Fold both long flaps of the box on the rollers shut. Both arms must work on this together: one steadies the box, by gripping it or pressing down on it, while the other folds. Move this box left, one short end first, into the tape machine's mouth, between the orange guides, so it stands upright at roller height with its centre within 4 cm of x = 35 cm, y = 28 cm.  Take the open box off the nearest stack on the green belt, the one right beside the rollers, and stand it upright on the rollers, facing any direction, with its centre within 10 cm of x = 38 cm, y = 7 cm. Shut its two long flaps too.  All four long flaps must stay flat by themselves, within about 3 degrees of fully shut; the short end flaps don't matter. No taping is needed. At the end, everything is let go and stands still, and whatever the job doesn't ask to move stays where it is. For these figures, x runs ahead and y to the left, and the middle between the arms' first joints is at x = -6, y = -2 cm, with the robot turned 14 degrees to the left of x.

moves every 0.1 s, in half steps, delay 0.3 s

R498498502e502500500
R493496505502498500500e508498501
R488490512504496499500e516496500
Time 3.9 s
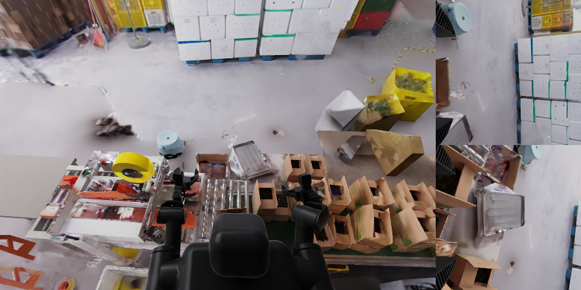C551 R590761393480560577596497527095e579754277 L447755421512523597599500487095e438756278

R480484517506494497500e522494501
R472482518506492497500e529492502
R464480519506492497500e535490501
R458480518508490497500e541488502
R449484514506488497500e543486502
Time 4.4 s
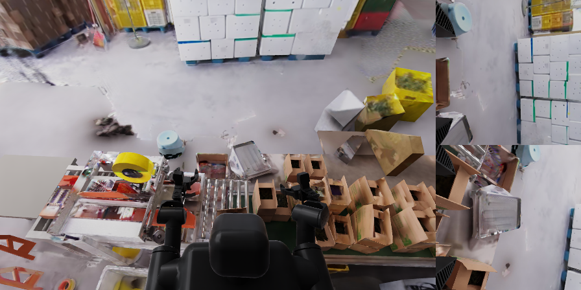C551 R586759396477558578595496531095e583753278 L447755421512523597599500487095e438756278

R448490506503488495500e547482501
R443496498499488496500e549480503
R440502491497486494500e549478503
R439508483497486494500e549476503
R442510476495488495500e547474501
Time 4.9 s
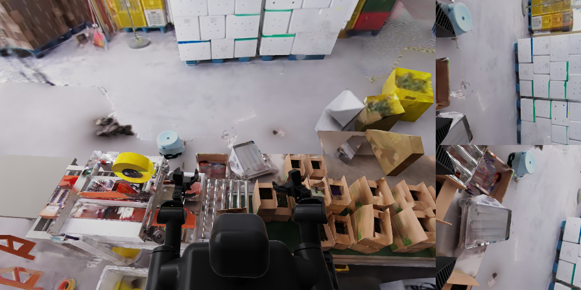C551 R574756398471555578592493539095e594749278 L447755421512523597599500487095e438756278

R447518468493488493500e545474503
R452522461491488491500e543472504
R457524456491488491500e541472502
R465522455491490491500e537474503
R471522456491490493500e531476502
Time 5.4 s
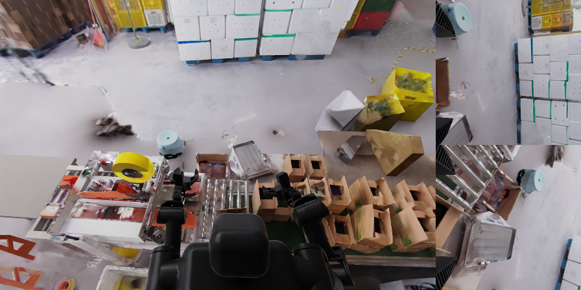C551 R559760392466561571587491549095e605743279 L447755421512523597599500487095e438756278

R478522459491492493500e527478502
R483520464493494493500e520482501
R488514472493496495500e514488502
R493508483e508492501
R499500494e504496501
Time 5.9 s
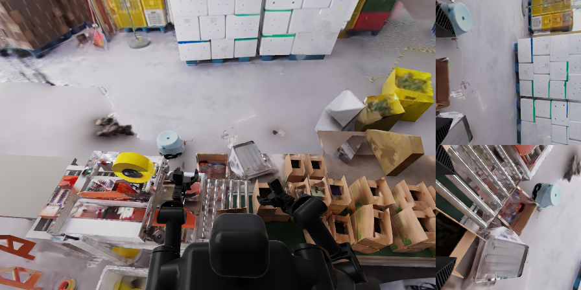C551 R552765381465569564582490556095e612738279 L447755421512523597599500487095e438756278

hold
hold
hold
hold
R481504493495484495500
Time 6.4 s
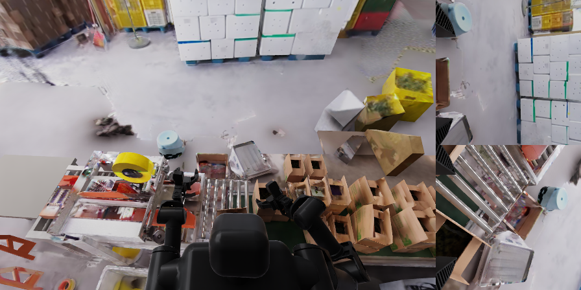C551 R551766379465570562582490557095e615735281 L447755421512523597599500487095e438756278

R461506486492470489500
R454506487492466485492
R453506485492466485492
R454506487490464485489e522442578
R456506486490464485493e516440579
R456504490492466487492
R454504487492466487494
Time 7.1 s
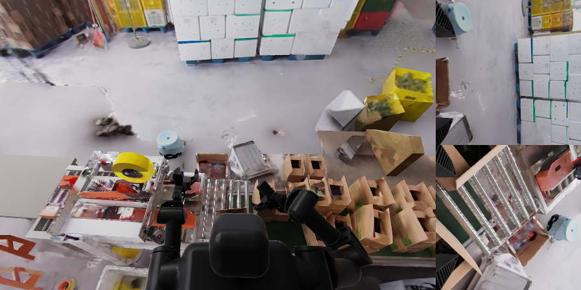C551 R539768374457579544560489579087e618727294 L447755421512523597599500487095e438756278

R454506487492466485492
R451506485492466485494
R451506485492464487492e476448572
R454506487490464487494e472444571
R475502498495480491500
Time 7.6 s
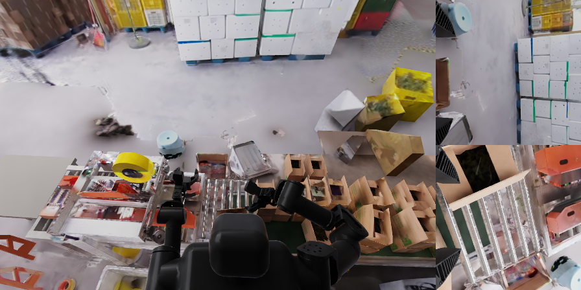C551 R528770369456587523532491594077e617716311 L447755421512523597599500487095e438756278

R477502495497484492494
R474504492495480491495
R469502493495478491500
R484500500499488494500
R488502500499490496495
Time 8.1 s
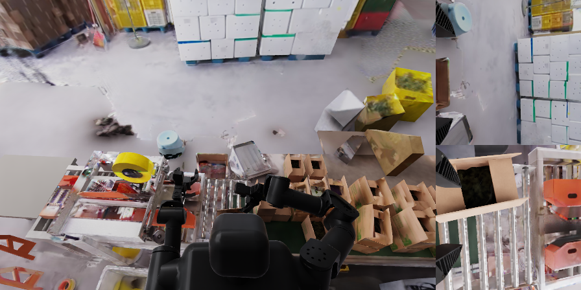C551 R519771366460591507509496599069e611708323 L447755421512523597599500487095e438756278

R485502496497490496495e487474520
R483500496497488496500e485472522
R488500502499490496500
R488502500497490496500
R488502498497490496500
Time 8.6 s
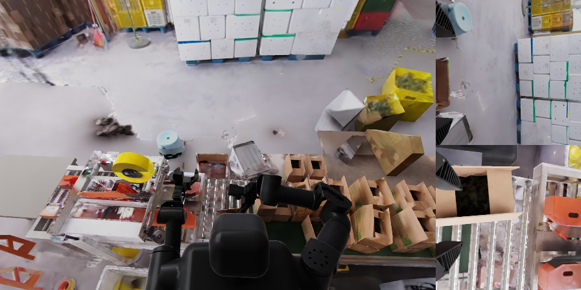C551 R515771364463593501498498600064e607704330 L447755421512523597599500487095e438756278

R488500500499492496500
R492500501
R498498502
hold
hold
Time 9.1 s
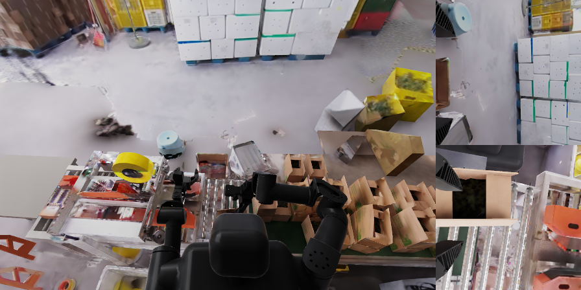C551 R512772363466594497491500600063e604701333 L447755421512523597599500487095e438756278

hold
R501528510500500500488
R504558516500502500488
R507564509498504498490
R499566504498502498484
R491570507500500500487
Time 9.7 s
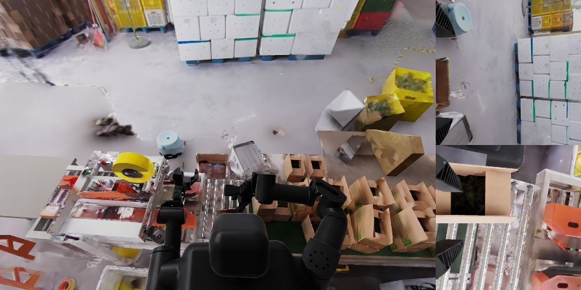C551 R513776366465594498492499600055e603702333 L447755421512523597599500487095e438756278

R494562501498500500491
R488560500498500498485
R480556503500500500487
R480556499498500500491
R492534499
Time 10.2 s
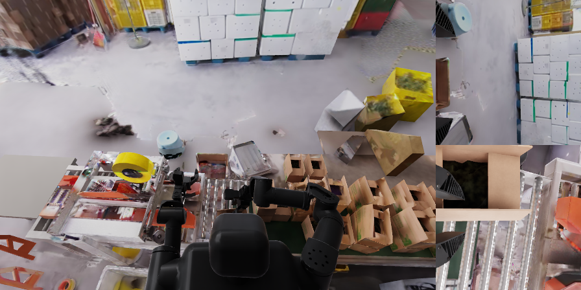C551 R511791368466594498493499600039e600709332 L447755421512523597599500487095e438756278

R492528501500502498490
R490528501500500500491
R490530498498500500493
R494520499
R494512499500500500492
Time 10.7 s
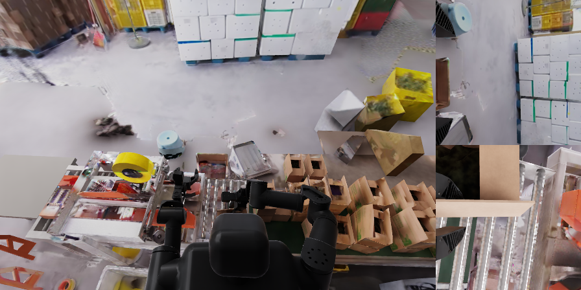C551 R508800368466594498493500600024e596713332 L447755421512523597599500487095e438756278

R496508499500500500493
R498506498500500500481
R498504498500500500484
R500504498500500500490
hold
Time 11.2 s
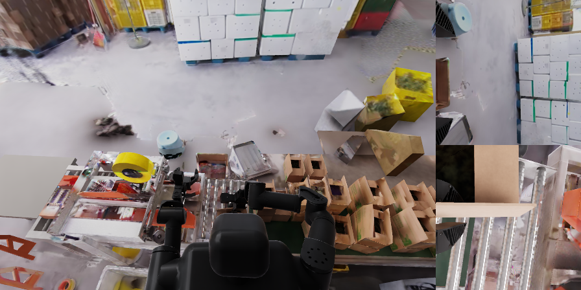C551 R507803368466594498493500600011e594714332 L447755421512523597599500487095e438756278

hold
R498504498
R498500498
R500494498
R499486496
R499476492
R495478497
R491482505
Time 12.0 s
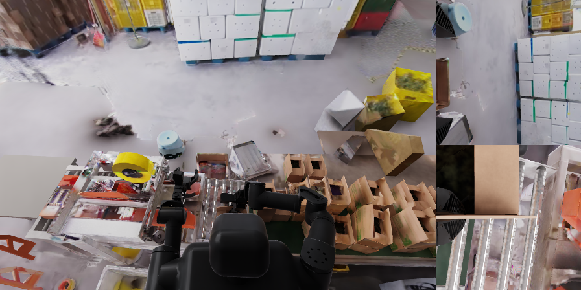C551 R507803368466594498493500600003e594714332 L447755421512523597599500487095e438756278

R495488507
R495488507
R495488507
R495490507
R495490507
R495490507
R495490507
R495490507
R495492505
R496494503
R496496501
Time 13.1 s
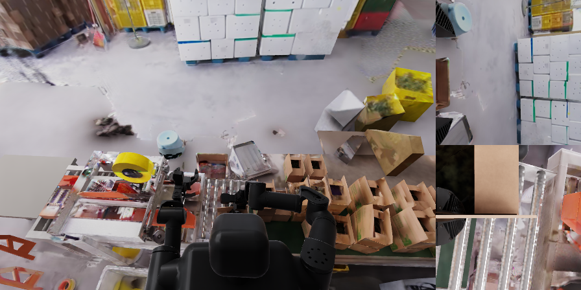C551 R508800367466594497493500600003e595714332 L447755421512523597599500487095e438756278

hold
hold
hold
hold
R497500505 L512510474494502501484
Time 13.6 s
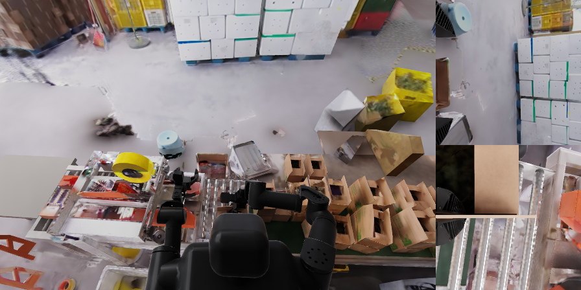C551 R507800368466594498493500600003e595713332 L447755421512523597599500487095e438756277

R496500513 L525518448488502502484
R497502521500502500499 L533522434486502502486
R500502516 L524514456492502501493e463494469
R499502522500504498499 L524516456492502501482e453492471
R495502533500506500499 L524520444489502506484
R494500543502506500499 L536524432484504502487
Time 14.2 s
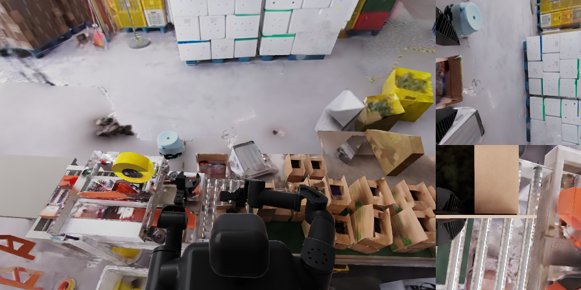C551 R507800370466594498494500600003e593713333 L452759411513530594599499486078e438756271

R498500531 L523514454490504501495
R495502535500504500499 L524514456492502501482e476492475
R495504545500508500499 L528520443488502502483e476490471
R492502556502510500499 L534524432484504502487
R496500541500506500499 L524514456490504501495
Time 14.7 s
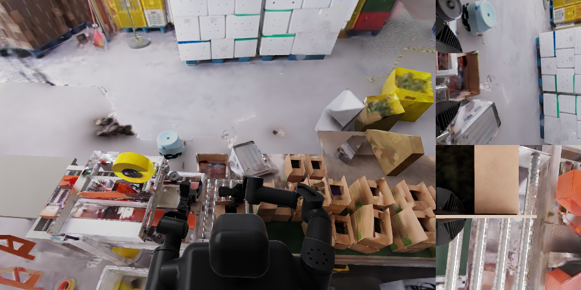C551 R505800377466594498497501600003e589713335 L458763398514539591599500485059e433755263

R495500537500506500499 L524514456492502501482
R495502545500508498499 L526520444488502502483
R492502556502508500499 L534524432486504502487e489490469
R496500541 L524514456490502501495e483492482
R500502530500504498499 L523516454490502501482
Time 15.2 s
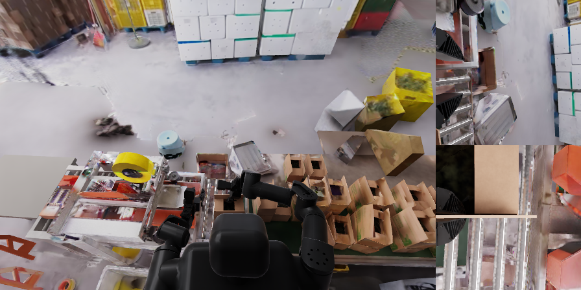C551 R503800388466594500503501600003e583713337 L464768385515549586598501483034e431753257

R498502529500504498499 L528518445488502502483
R495500533502504500499 L534524432486504502487
R502502524 L524514456490504501495
R504502512 L531522463492502499491
R503500504 L543528463492502501492e497496490
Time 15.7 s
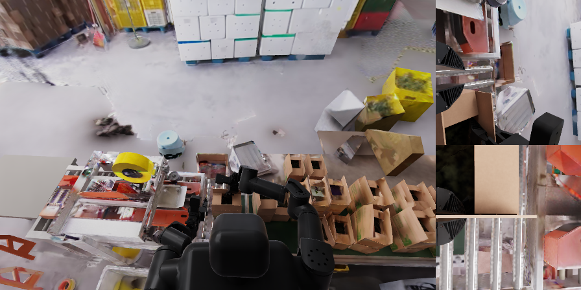C551 R501800396466594502506500600003e577712339 L471773371515558580598501481014e431752251

L552536456488504500495e497496492
L532524471492502501500
L527522492496500501496
L531524503
L531522507e494504517
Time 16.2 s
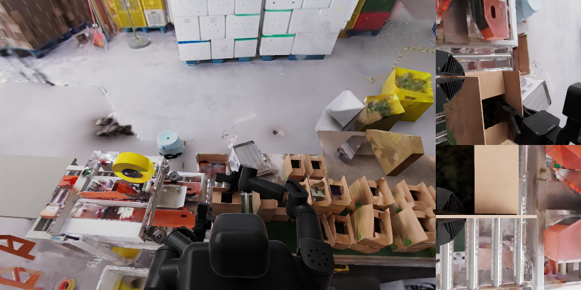C551 R501801397466594502507500600003e575712339 L479779362516564575598500479001e431751248

L525518506e490502518
L519516505
L517512504
L513508504
L511508504
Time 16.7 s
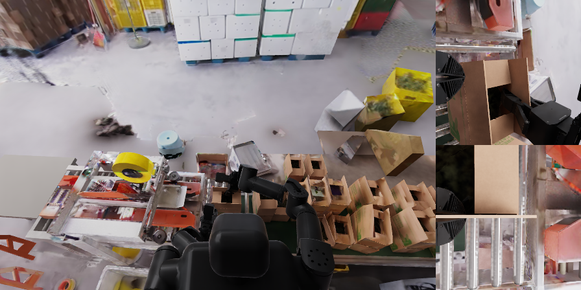C551 R501801397466594502507500600003e575712339 L486784363516564575598500479000e432752251

L511508504e490500512
L510508502e488500514
L509506503
L506504501
hold
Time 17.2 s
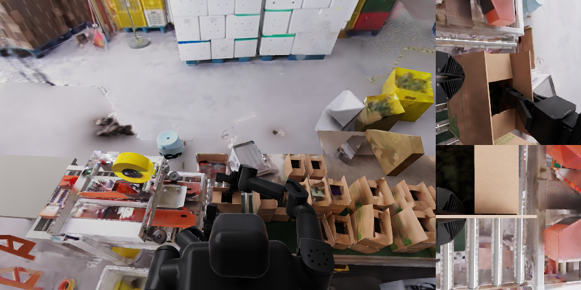C551 R501801397466594503507500600003e575712339 L488786364516564575598500479000e432753252

hold
hold
R502504500 L501498504
R504508497500502500499 L501498506
R504512497 L503500508
R503516493 L503502506
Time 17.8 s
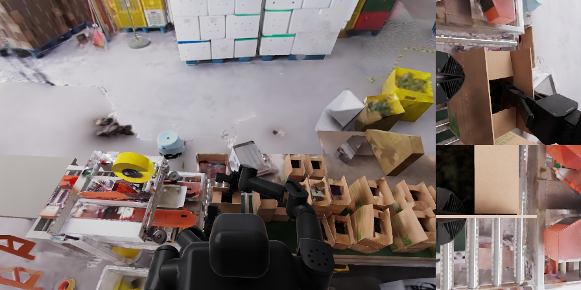C551 R501801397466594503507500600003e575712339 L489786364516564575598500479000e432753254

R501512494 L504502530e497506537
R499506494 L506500552e503512558
R497504494 L501500563
R497504494 L502504554
R499504494 L504506538
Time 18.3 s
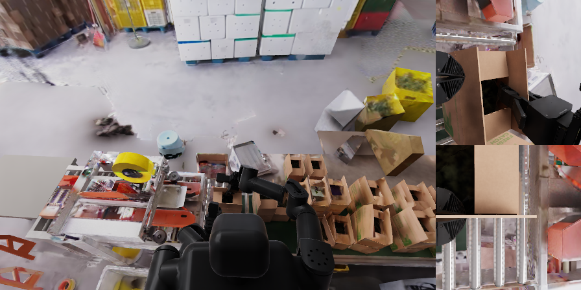C551 R502802398466594503508499600003e575713339 L490786370516564575598499479000e432754259

R499504494 L504512524
R497504494 L502518514e483498519
R497504494 L501520510e478496517
R499504494 L497514507
R499504494 L501512504
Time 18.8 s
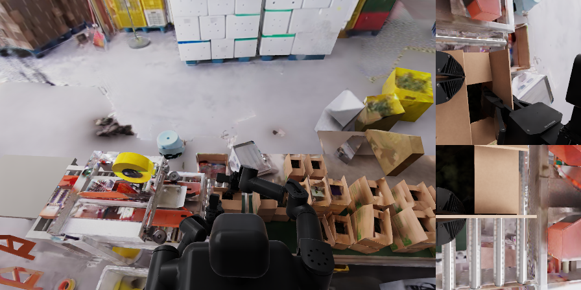C551 R502802398466594503508499600003e575713339 L491789379516564575598499479000e434755268

R497504494 L502514502
R497504494 L500516502
R499504494 L500516500
R499504494 L500514502e483496509
R499504494 L502510500e483496511
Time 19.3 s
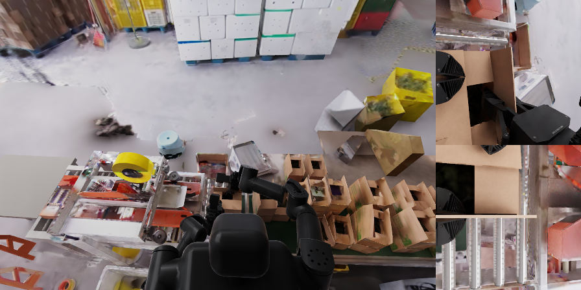C551 R502802398466594503508499600003e575713339 L491792380516564575598500479000e431755270

R497504494 L500506498
R495504493 L498506498
R497504494 L498506498
R497504494 L498506498
R495504495 L498506498
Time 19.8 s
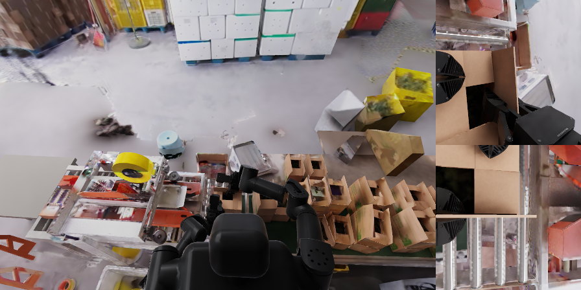C551 R502802398466594504508499600003e576713339 L491793381516564575598499479000e429754271

R495504495 L498506498
R497504492 L498506498
R497504492 L500504498
R495504493 L500504498
R495504493 L500504498
R497504492 L497504496
R497504492 L499504496
R495504493 L500504498
R497502490498500500523 L498504498
R496500488498500500523 L500504498
R506474483498500500525 L499504496
R522452483500500498514 L499504496
R524434486500500498513 L499504496
R519434481500500498509 L499504496
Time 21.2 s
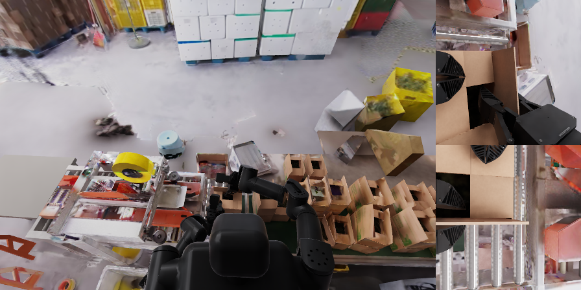C551 R501800396465594503508500600020e577712339 L491793381516564575598499479000e429754271

R526456468500500500508 L499504496
R530478455500500500505 L499504496
R533506449 L500504498
R523520452 L500504498
R517524465
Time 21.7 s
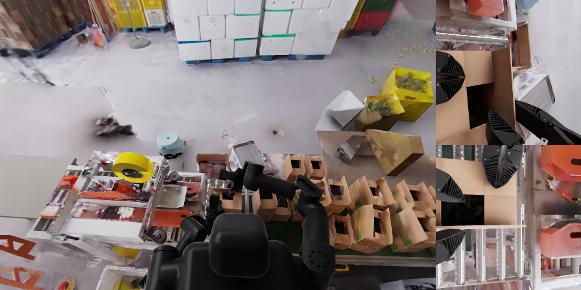C551 R508785391465594503509500600037e587707339 L491793381516564575598499479000e429754271

R513528478
R512532484
R512534486
R508526489
R507522491
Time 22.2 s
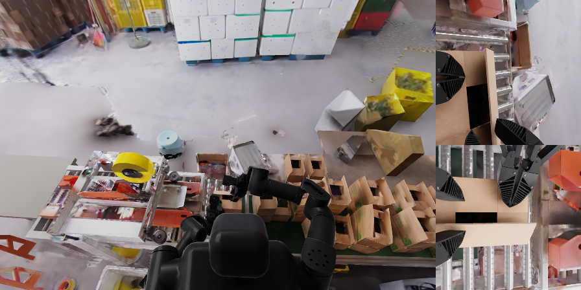C551 R511788385465594503509500600038e593708336 L491793381516564575598499479000e429754271

R509524495
R509528493
R509528493
R509528493
R507524493
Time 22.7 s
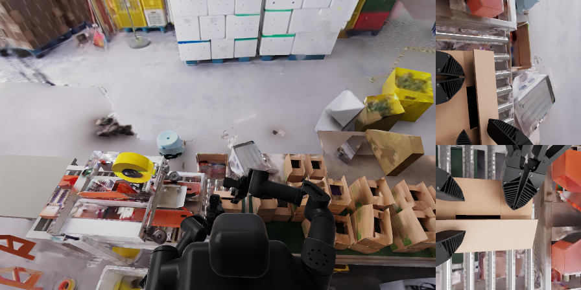C551 R511792384465594503508500600038e594710335 L491793381516564575598499479000e429754271

R507518493
R505514493
R505512493
R505512493
R505512493
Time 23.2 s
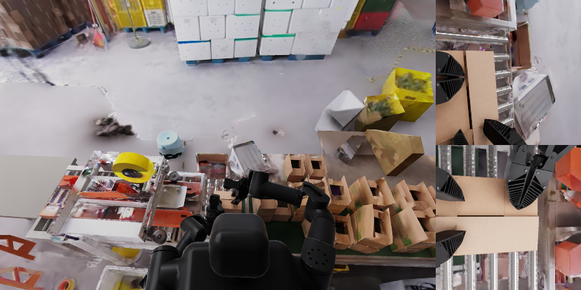C551 R512794384465594503508500600038e594711334 L491793381516564575598499479000e429754271

R505512493
R505512493
R503510495
R502506498
R504504497
R504504497
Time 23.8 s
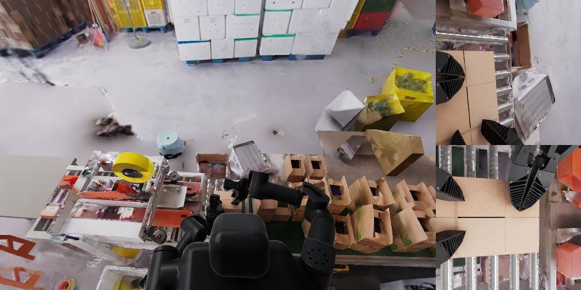C551 R512795383465594503508500600038e594711334 L491793381516564575598499479000e429754271

R502504498
R502504498
R502504498
R504506497
R504506497
R502504498
R502504498
R522484501500500498508 L498478486500504500500
R541462502500500498508 L496452476500506500500
R559466505502500500515 L493448469502516500500
R567484500502498502511 L491456469506524497500
R558498495500498500508 L488472473504520499500
R548518497500500500509 L489474469504522497500
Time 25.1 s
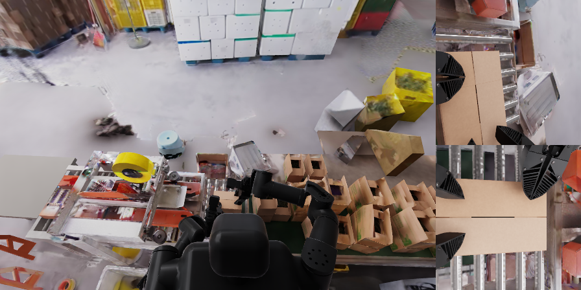C551 R519790383466594503508500600047e599709332 L491789375521565573596500473000e424752269

R542534498500498500507 L492474459504530497500
R530560496498500498505 L485476456504532499500
R503572495 L490474457504532497500
R491552495 L492478475504520497500
R467524499 L499482494504508497500
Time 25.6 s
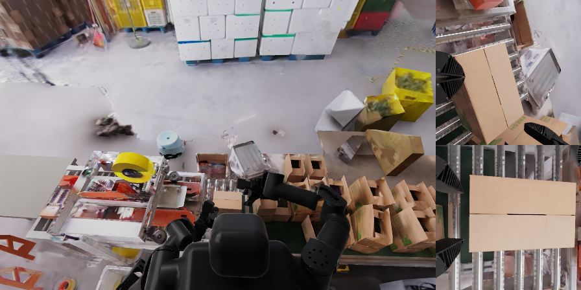C551 R531796383466594503508500600059e605708328 L487787364538566565587500450000e408744266

R440506507 L507484503
R440500503 L505484507
R437498499 L507484509
R432498504 L507484509
R436496502 L507484509
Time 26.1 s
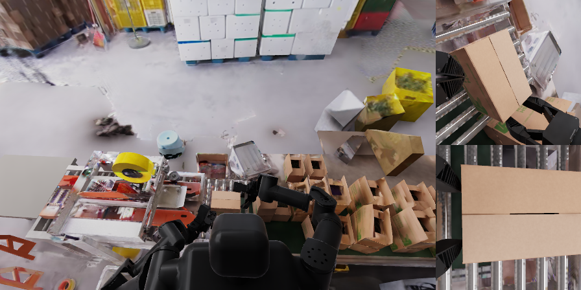C551 R522804383467594502508500600060e598713330 L485786359544566561582500442000e399738265

R434496502 L507484507
R430498504 L507484507
R434496502e455516509 L507484507
R436496502e453514507 L507484507
R438498503 L507484507
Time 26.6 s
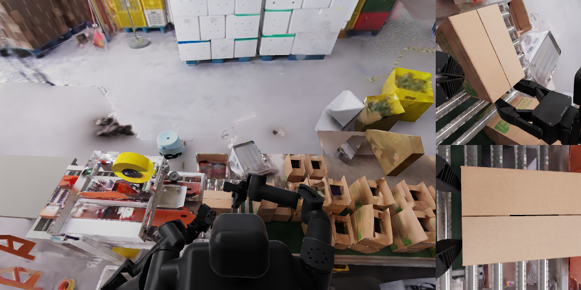C551 R508804384467594503508500600060e587715334 L485786360544566562582500442000e399738265

R437496501 L505488507
R450496501 L503492506
R456496503 L502496502
R456494503 L502496502
R470494500
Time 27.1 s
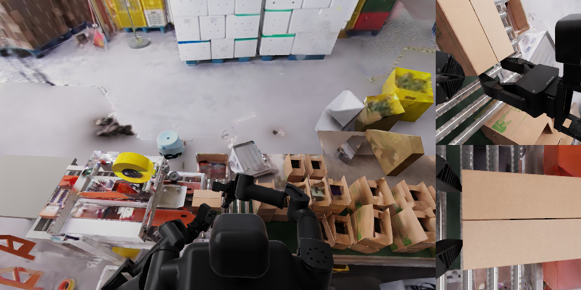C551 R496804385467594502508501600061e576717336 L486784360544565562582500442000e399738265

R474494502
R474494502
R470492500
R464488499503496506500
R459488498503496506500
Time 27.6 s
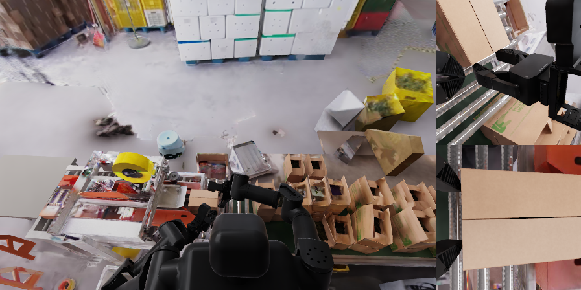C551 R491805386468595502509501600062e570718337 L486784360544564562582500442000e399738265

R455486499503496506500
R449484497503494508500
R451484495503494508500
R500500500500500500500
R500500500
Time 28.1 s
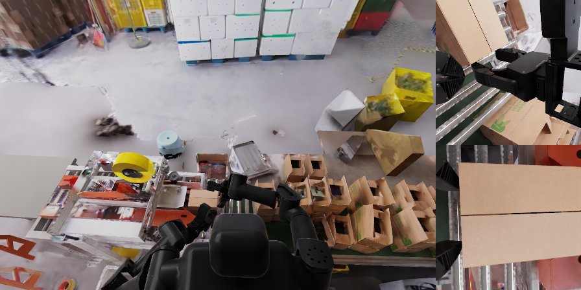C551 R490806386470595502510501600064e568718337 L486784361544564563582500442000e399738265

R492496499
R502496500
R504496501
hold
hold
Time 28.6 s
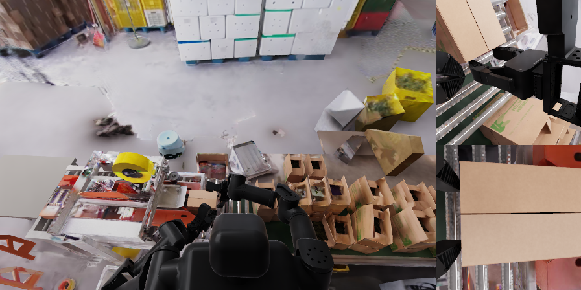C551 R490806386470595502510501599062e568718337 L486784361544564563582500442000e399738265

hold
R527488502502506502500
R555478502502512502500
R569476502500514502500
R563466501500524502500
R566456506500534502500
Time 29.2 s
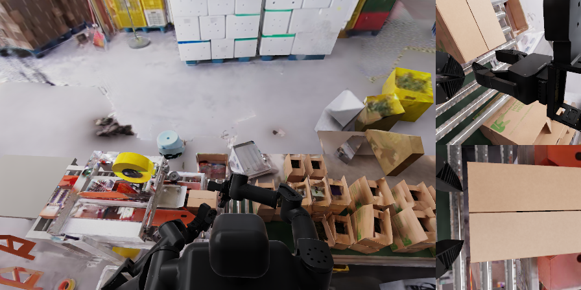C551 R496804386470595504514500599062e573718336 L486784361544564563582500442000e399738265

R564450509501538504500
R564450511503538504500
R566452506501540504500
R566454506501540506500
R568464506501538506500e541500480
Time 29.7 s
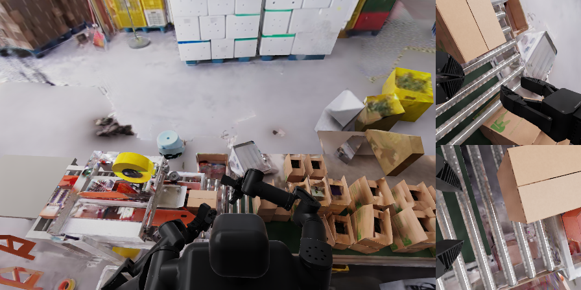C551 R513793388471595514542499591062e587720332 L486784361545564563582500442000e399738265

R570470508501538504500
R552482510502526500500
R554488508500526500500
R560490497498532500500e531506475
R557494504500526500500
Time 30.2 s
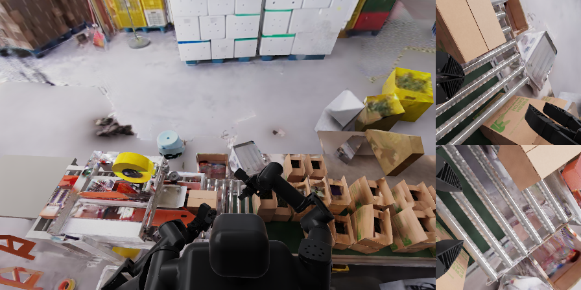C551 R529784390475594524568499574062e595723325 L486784361545564563582500442000e399738265

R553500500500526502500
R562500495498532502500
R552504496498524500500e541484480
R552506498498524500500e552472480
R564504496500530498500
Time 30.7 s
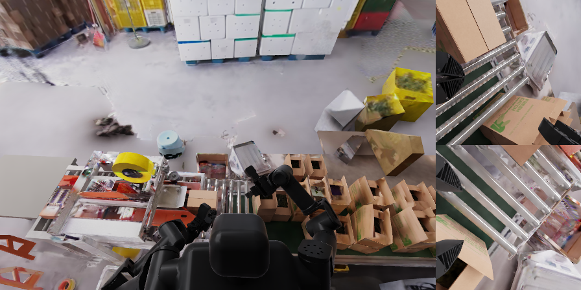C551 R542782389480593530583500555061e602724320 L486784361545564563582500442000e399738265

R552506496500524498500
R549510491500524500500
R562506493500530500500e541486466
R554508494498524498500e535484475
R548506495500522498500
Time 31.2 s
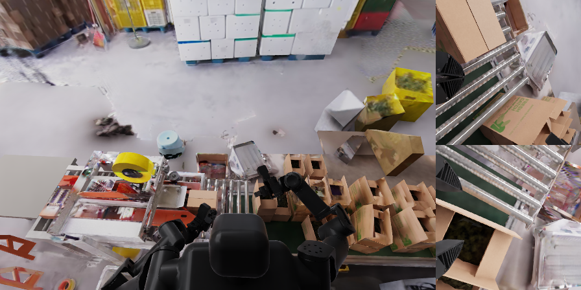C551 R555783389487593533594501535061e611721313 L486784361545564563582500442000e399738265

R547506493500524500500
R553506492498524500500
R528504496498512500500
R524504498500510500500
R526504496500514500500
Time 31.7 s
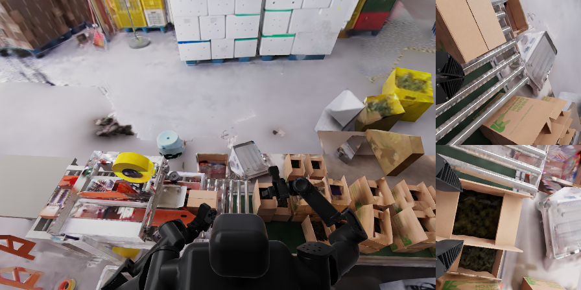C551 R569784388495594534599501513061e618719307 L486784361545564563582500442000e399738265

R528504496500514500500
R520502497500510500500
R516502498500508500500
R514502498500506500500
R514504496500506500500
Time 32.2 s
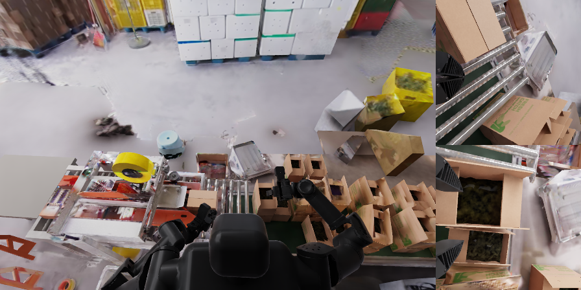C551 R575785388498594535600501503061e620719304 L486784361545564563582500442000e399738265

R516502498500508500500
R514502496498506500500
R508502499
R504502499
hold
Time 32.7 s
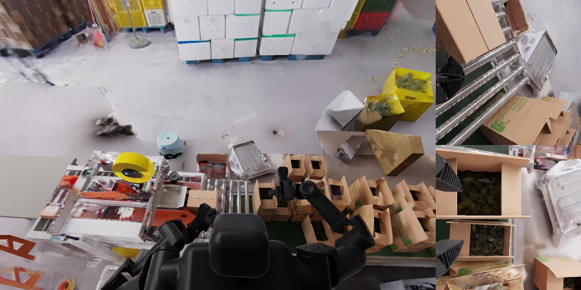C551 R578785387500594535600501498061e622719302 L486784361545564563582500442000e399738265

hold
hold
R501528510500500500480
R499556522500500500480
R496554517498500500485
R496552517500500500484
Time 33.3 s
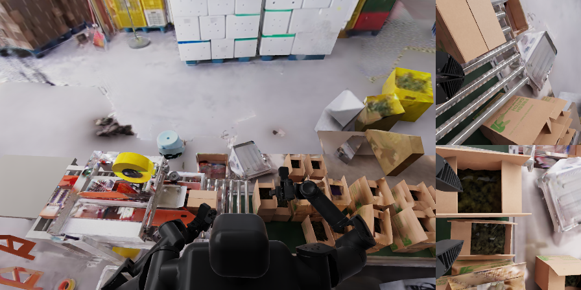C551 R579786388500594535600501497058e621719302 L486784361545564563582500442000e399738265

R500560526500500498488
R498552516498500500491
R498550516498500500492
R502558524500500500494
R496548517
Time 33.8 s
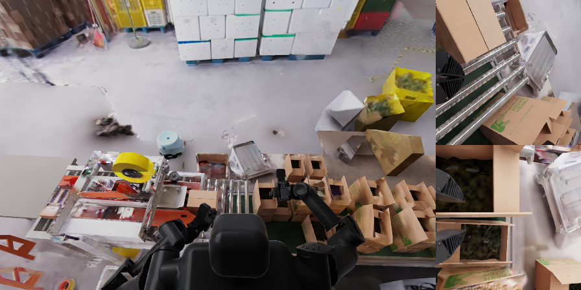C551 R578801393500594534600501498033e615724306 L486784361545564563582500442000e399738265

R504536512500502500491
R504534516502502500492
R501526508500500500488
R499512504500500500491
R501500504500500500480
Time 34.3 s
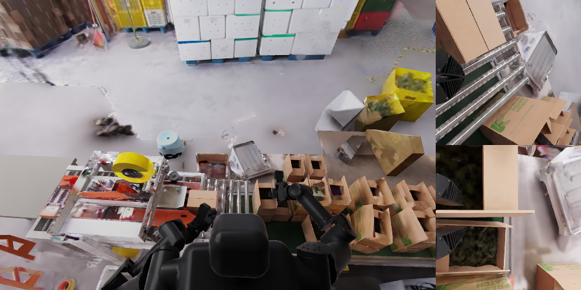C551 R579812398500594535600501497023e611726309 L486784361545564563582500442000e399738265

R498500502500500500484
R498500502500500500491
hold
hold
hold
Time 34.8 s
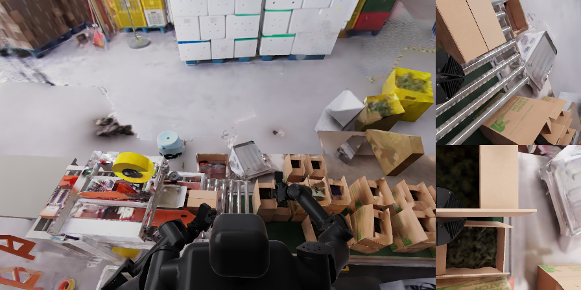C551 R579813398500594535600501497003e610727309 L486784361545564563582500442000e399738265

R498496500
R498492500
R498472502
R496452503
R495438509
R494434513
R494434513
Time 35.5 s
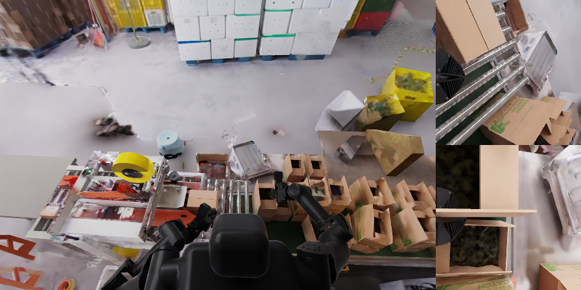C551 R579811396502594533600499497003e611726309 L486784361545564563582500442000e399738265

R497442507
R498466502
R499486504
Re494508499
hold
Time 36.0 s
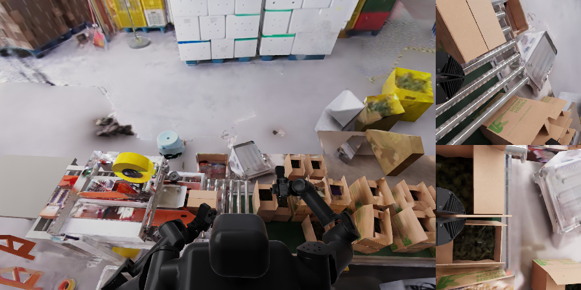C551 R578797398501594535600500497003e613724309 L486784361545564563582500442000e399738265

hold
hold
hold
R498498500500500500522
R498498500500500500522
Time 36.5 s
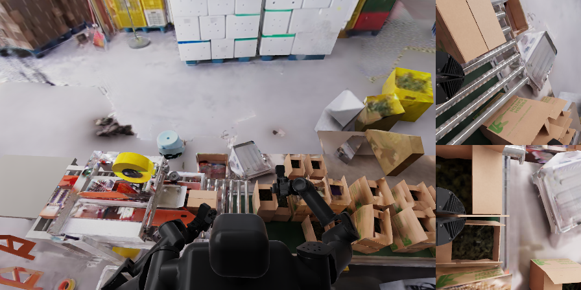C551 R578797398501594535600500497003e613724309 L486784361545564563582500442000e399738265

R498500500500498500518
R498500498500498500508
hold
hold
hold
hold
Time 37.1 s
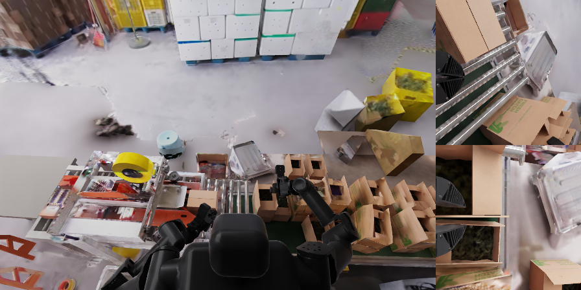C551 R578797398500594535600500498023e613724309 L486784361545564563582500442000e399738265

R502520486
R502540471500502500500
R500564476
R498574488
R500564502
R503552506
R503528508498502500491
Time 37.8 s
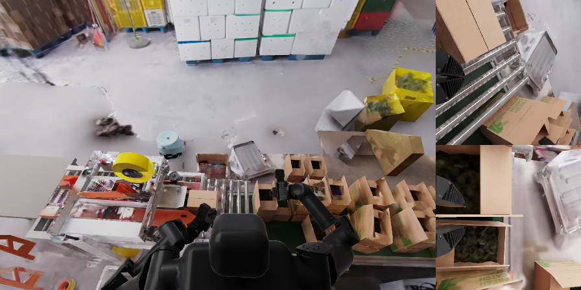C551 R578806395501593536600501497023e612727306 L486784361545564563582500442000e399738265

R501510506500502500491
R501502504500500500479
R498502502500500500483
R498502502500500500490
hold
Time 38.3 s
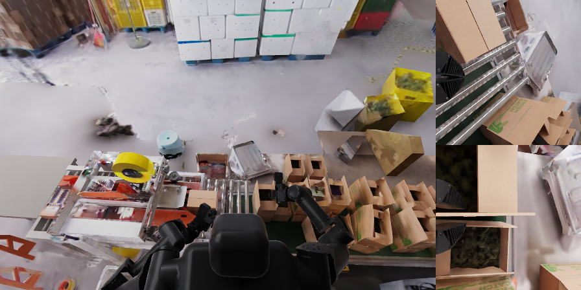C551 R578813396501594535600500497011e610728308 L486784361545564563582500442000e399738265

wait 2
R500496500
R500492500
R500472500
R498452502
R496438511
R494434513
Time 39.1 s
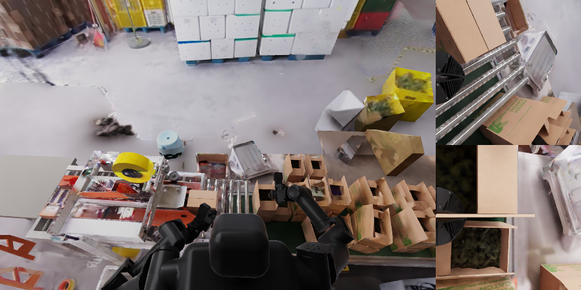C551 R578813395501594533600500497003e610728308 L486784361545564563582500442000e399738265

R496434513
R498434514
R498454514
R498474512
R497488509
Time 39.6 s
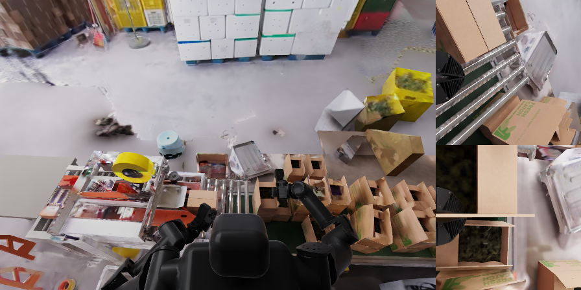C551 R578800394501595533600500497003e613726307 L486784361545564563582500442000e399738265

R497488507
R499490506
R497490507
R499490508
R499490508
R499490506
R499490506
R499490508
R499490508
R499490506
R485490506502496502499 L503502510
R473490506502490502499 L507502519500504500500
R446490506502480502499 L507504523
R428488507502476502499 L506504525500504502500
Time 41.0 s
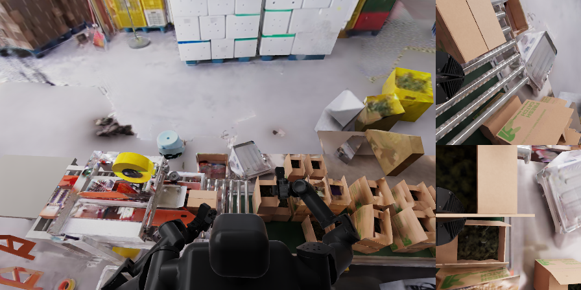C551 R578798395501594533600500497003e613725308 L486784361545564563582500442000e400738266

R418488506502472502499 L509506523500506500500
R418490506504470501499 L507506521
R436488505504478501499 L504504516
R434488506502478502499 L506502515500504502500
R428488507502474502499 L507504517
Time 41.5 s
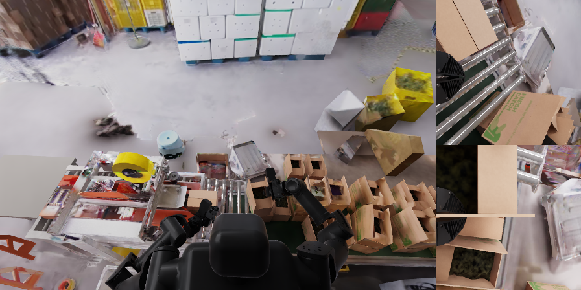C551 R562799394495594533598499518003e608726313 L488784367547564561579500439000e401740272

R432488506503476504499 L505504518500504500500
R436490504502478502499 L504504516
R432490504502474502499 L505504518498502500500
R432490504501476504499 L504504516
R438490505502478502499 L504504516500504502500
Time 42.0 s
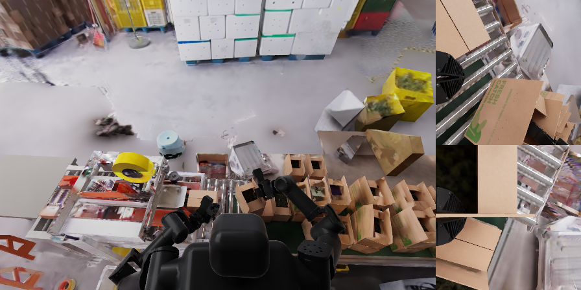C551 R548799394489594532593499537003e602726318 L490785371549564560577500437000e403741276

R442492507502480500499 L504506514
R438490503500480502499e478478532 L504504514500504500500
R458488504502486502499e490476526 L503504508
R473496510504490499499 L501502510
R473502508502490502499 L504504512
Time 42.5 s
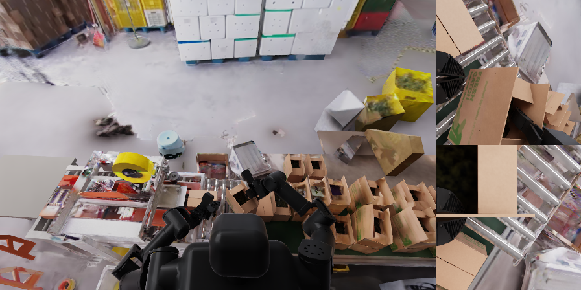C551 R532799393481594527583501555003e596724324 L491785375551564558576500434000e404741280

R468502505500492502499 L506504511500502502500
R475498506502494502499 L503504508
R483496509 L503502506
R489498508 L501504508498502500500
R491502507e501490508 L503506508
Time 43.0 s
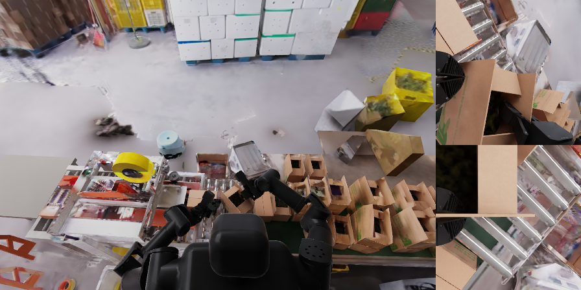C551 R527801393480594526579499562003e593722328 L492785377551564558575500434000e405742282

R493504507e503490506 L501504510500502500500
R497504507 L503504510
R499502508 L501504510500502500500
R499500506 L503502504
R501500504
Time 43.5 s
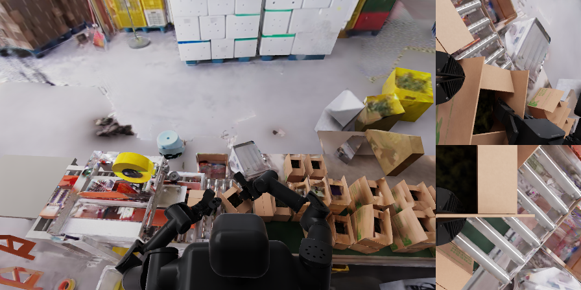C551 R525803393479594527578500562003e592721328 L493786380552564557574500433000e406742284

R501500504
R501500504
R501500504
R501500504
R501500504
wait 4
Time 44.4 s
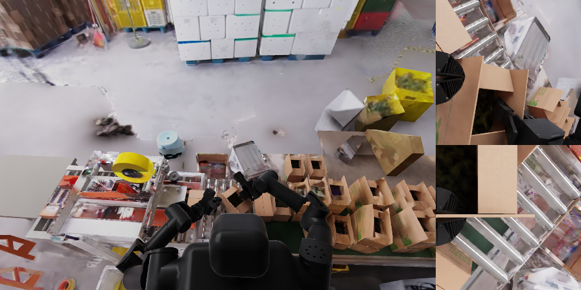C551 R525803394479594527578500562003e592721328 L493786380552564556573500432000e408742287

L521500519
L544500536
L551502541
L542504536
L528506526
L519512517
L512522510
L511522506
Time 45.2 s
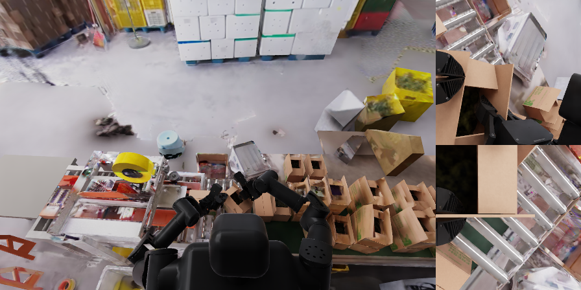C551 R525803394479594527578500562003e592721328 L504787388553564556573500432000e415745293

L507514505
L505512503
L502512502
L502516500
L502516500
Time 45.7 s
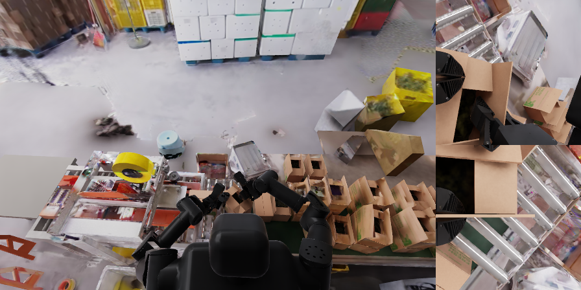C551 R525803394479594527578500562003e592721328 L505791390552564557574500432000e418746295

L502518500
L502512500
L502506498
L501506496
L501506496
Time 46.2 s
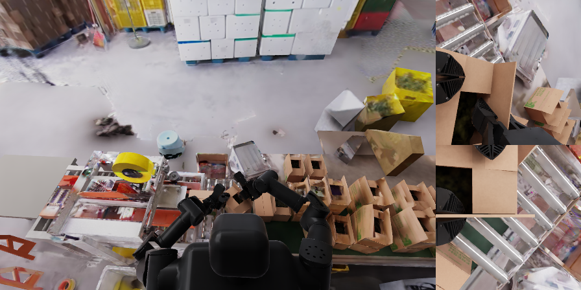C551 R525803394479594527578500562003e592721328 L506793391552564557574500432000e418746295

L499506496
L499506496
L499506496
L499506496
L499506496
L499504496
L499504496
L499504496
L499504496
L499504496
R498498498500498500523 L499504496
R495496497500498500523 L500504498
R498468484498500500525 L500504498
R498440474498500502514 L500504498
R498426474500500502513 L500504498
R500430470500500502509 L500504498
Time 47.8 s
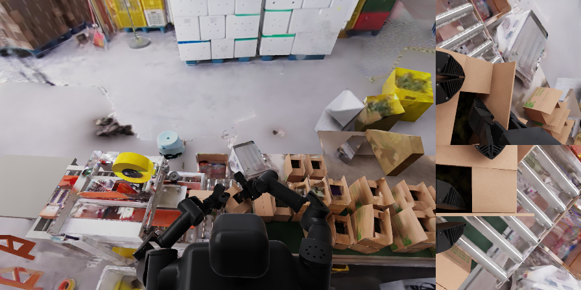C551 R525801393480594527579499562023e593721328 L506793391552563557574500432000e419746295

R492450457498498502508 L500504498
R488472447498498502505e525492490 L500504498
R481498440e520500487 L500504498
R484512450 L500504498
R486514464 L500504498
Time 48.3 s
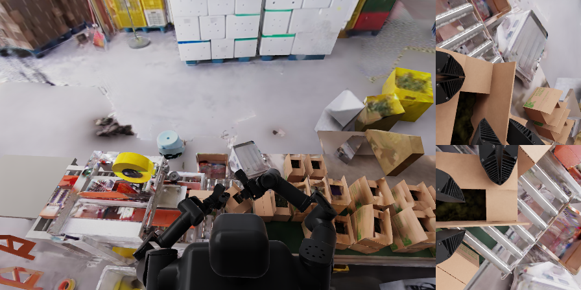C551 R525787384479594528579500561037e598720326 L506793391552563557574500432000e419746295

R492520473 L500504498
R495522482 L500504498
R495526482 L500504498
R496516486 L500504498
R496512488 L500504498
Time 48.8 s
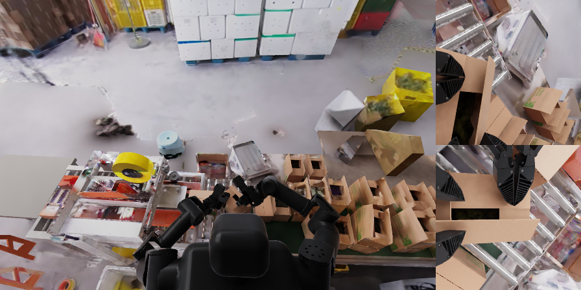C551 R523790378479594528579499561038e600721324 L506793391552563557574500432000e419746295

R497514490 L500504498
R497516490 L500504498
R499516490 L500504498
R499516490 L500504498
R499514490 L500504498
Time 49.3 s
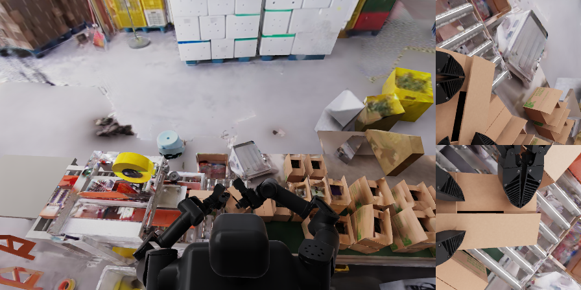C551 R523793377479594528579500562038e600723322 L506793391552563557574500432000e419746295

R499510492 L500504498
R497506494 L500504498
R497506492 L500504498
R499506492 L500504498
R499506492 L500504498
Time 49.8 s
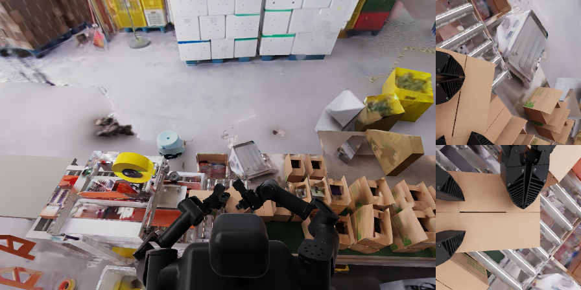C551 R523795377478594528579500562038e601723322 L506793391552563557574500432000e418746295

R497506492 L500504498
R497506492 L500504498
R499506492 L500504498
R499506492 L500504498
R497506492 L500504498
R497506492 L500504498
R499506492 L500504498
R499506492 L500504498
R501486492 L493478491498500500514
R503466491 L486454486498500500508
R519456495500498500514 L474442490502500502522
R536456499502500500514 L469442495506498499517
R546466495500500500525 L470454490506498499531
R538472494500498502519 L474462492504498499523
R532476495500498502513 L479466497504498499516
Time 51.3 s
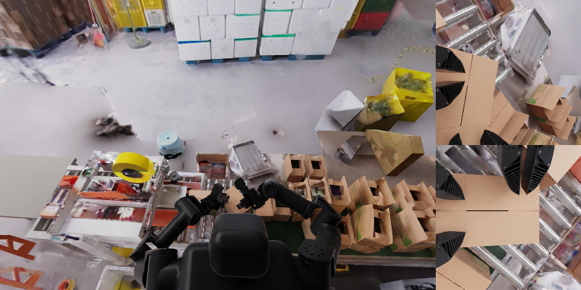C551 R527788376479594528579499561048e604721321 L502787386552565555573499432019e415745294

R516486496498498500505 L486474504504498499506
R511488494498498500515 L488478504504500499520
R512488496500498500515 L488478504504500499519
R516488496500500500512e520478497 L488478504504498499514
R509490495498498502505e518478499 L490480503504498499505
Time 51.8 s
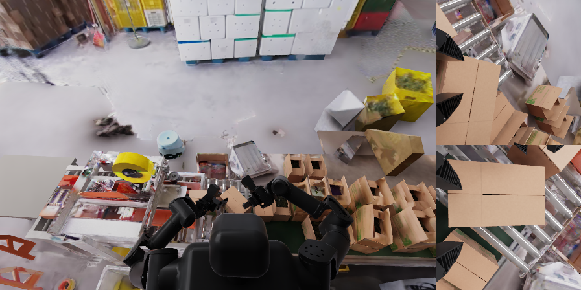C551 R534784375479594528579500561067e610717319 L498782383552565555573499432043e411743291

R509492495 L491480505
R509492495 L491480505
R509492495 L491480505
R507492495 L491482505
R503494495 L493484509
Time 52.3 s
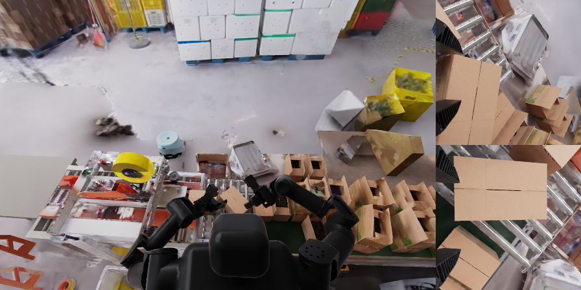C551 R538782375479594528579500562080e613714318 L496780381553565555573499431059e409743290

R499496494 L498486510
R497498494 L498488510
R497498496 L498486510
R497498496 L498486510
R497498496 L498486510
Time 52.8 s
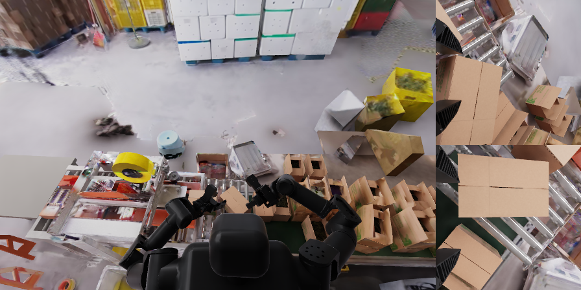C551 R539781375479594527579500562080e614713318 L495779381552565555573499431059e408742289

R497498496 L498488510
R497498496 L498488510
R497498496 L499490508
L499490508
L499490508
L499490508
L499490508
L499492506
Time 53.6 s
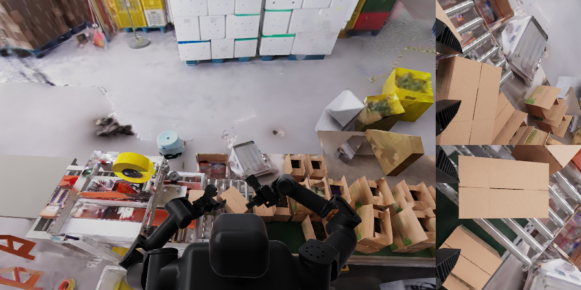C551 R539781374478594527578500562080e614713318 L495779381552565555573499432059e408742289

L501496504
hold
hold
hold
hold
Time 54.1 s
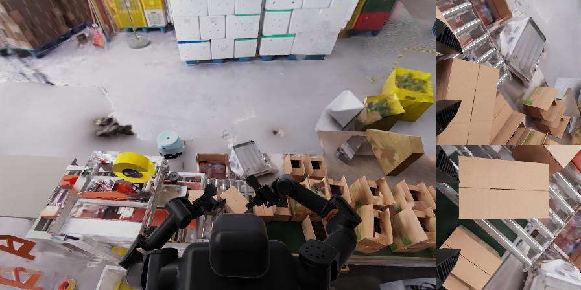C551 R539781374478594527578500562080e614713318 L495778382552564556573500432059e408742289

hold
hold
hold
hold
hold
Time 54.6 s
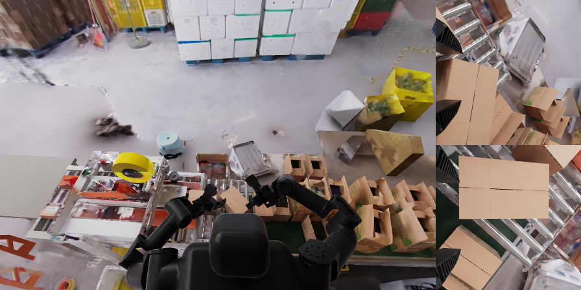C551 R539781374478594527578500562080e614713318 L495778382552564556573500432059e408742289

hold
hold
hold
hold
hold
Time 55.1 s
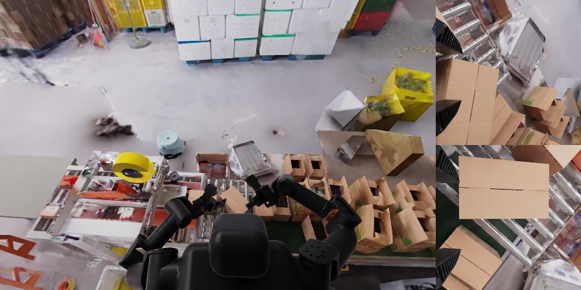C551 R539781374478594527578500562080e614713318 L495778382552564556573500432059e408742289

done
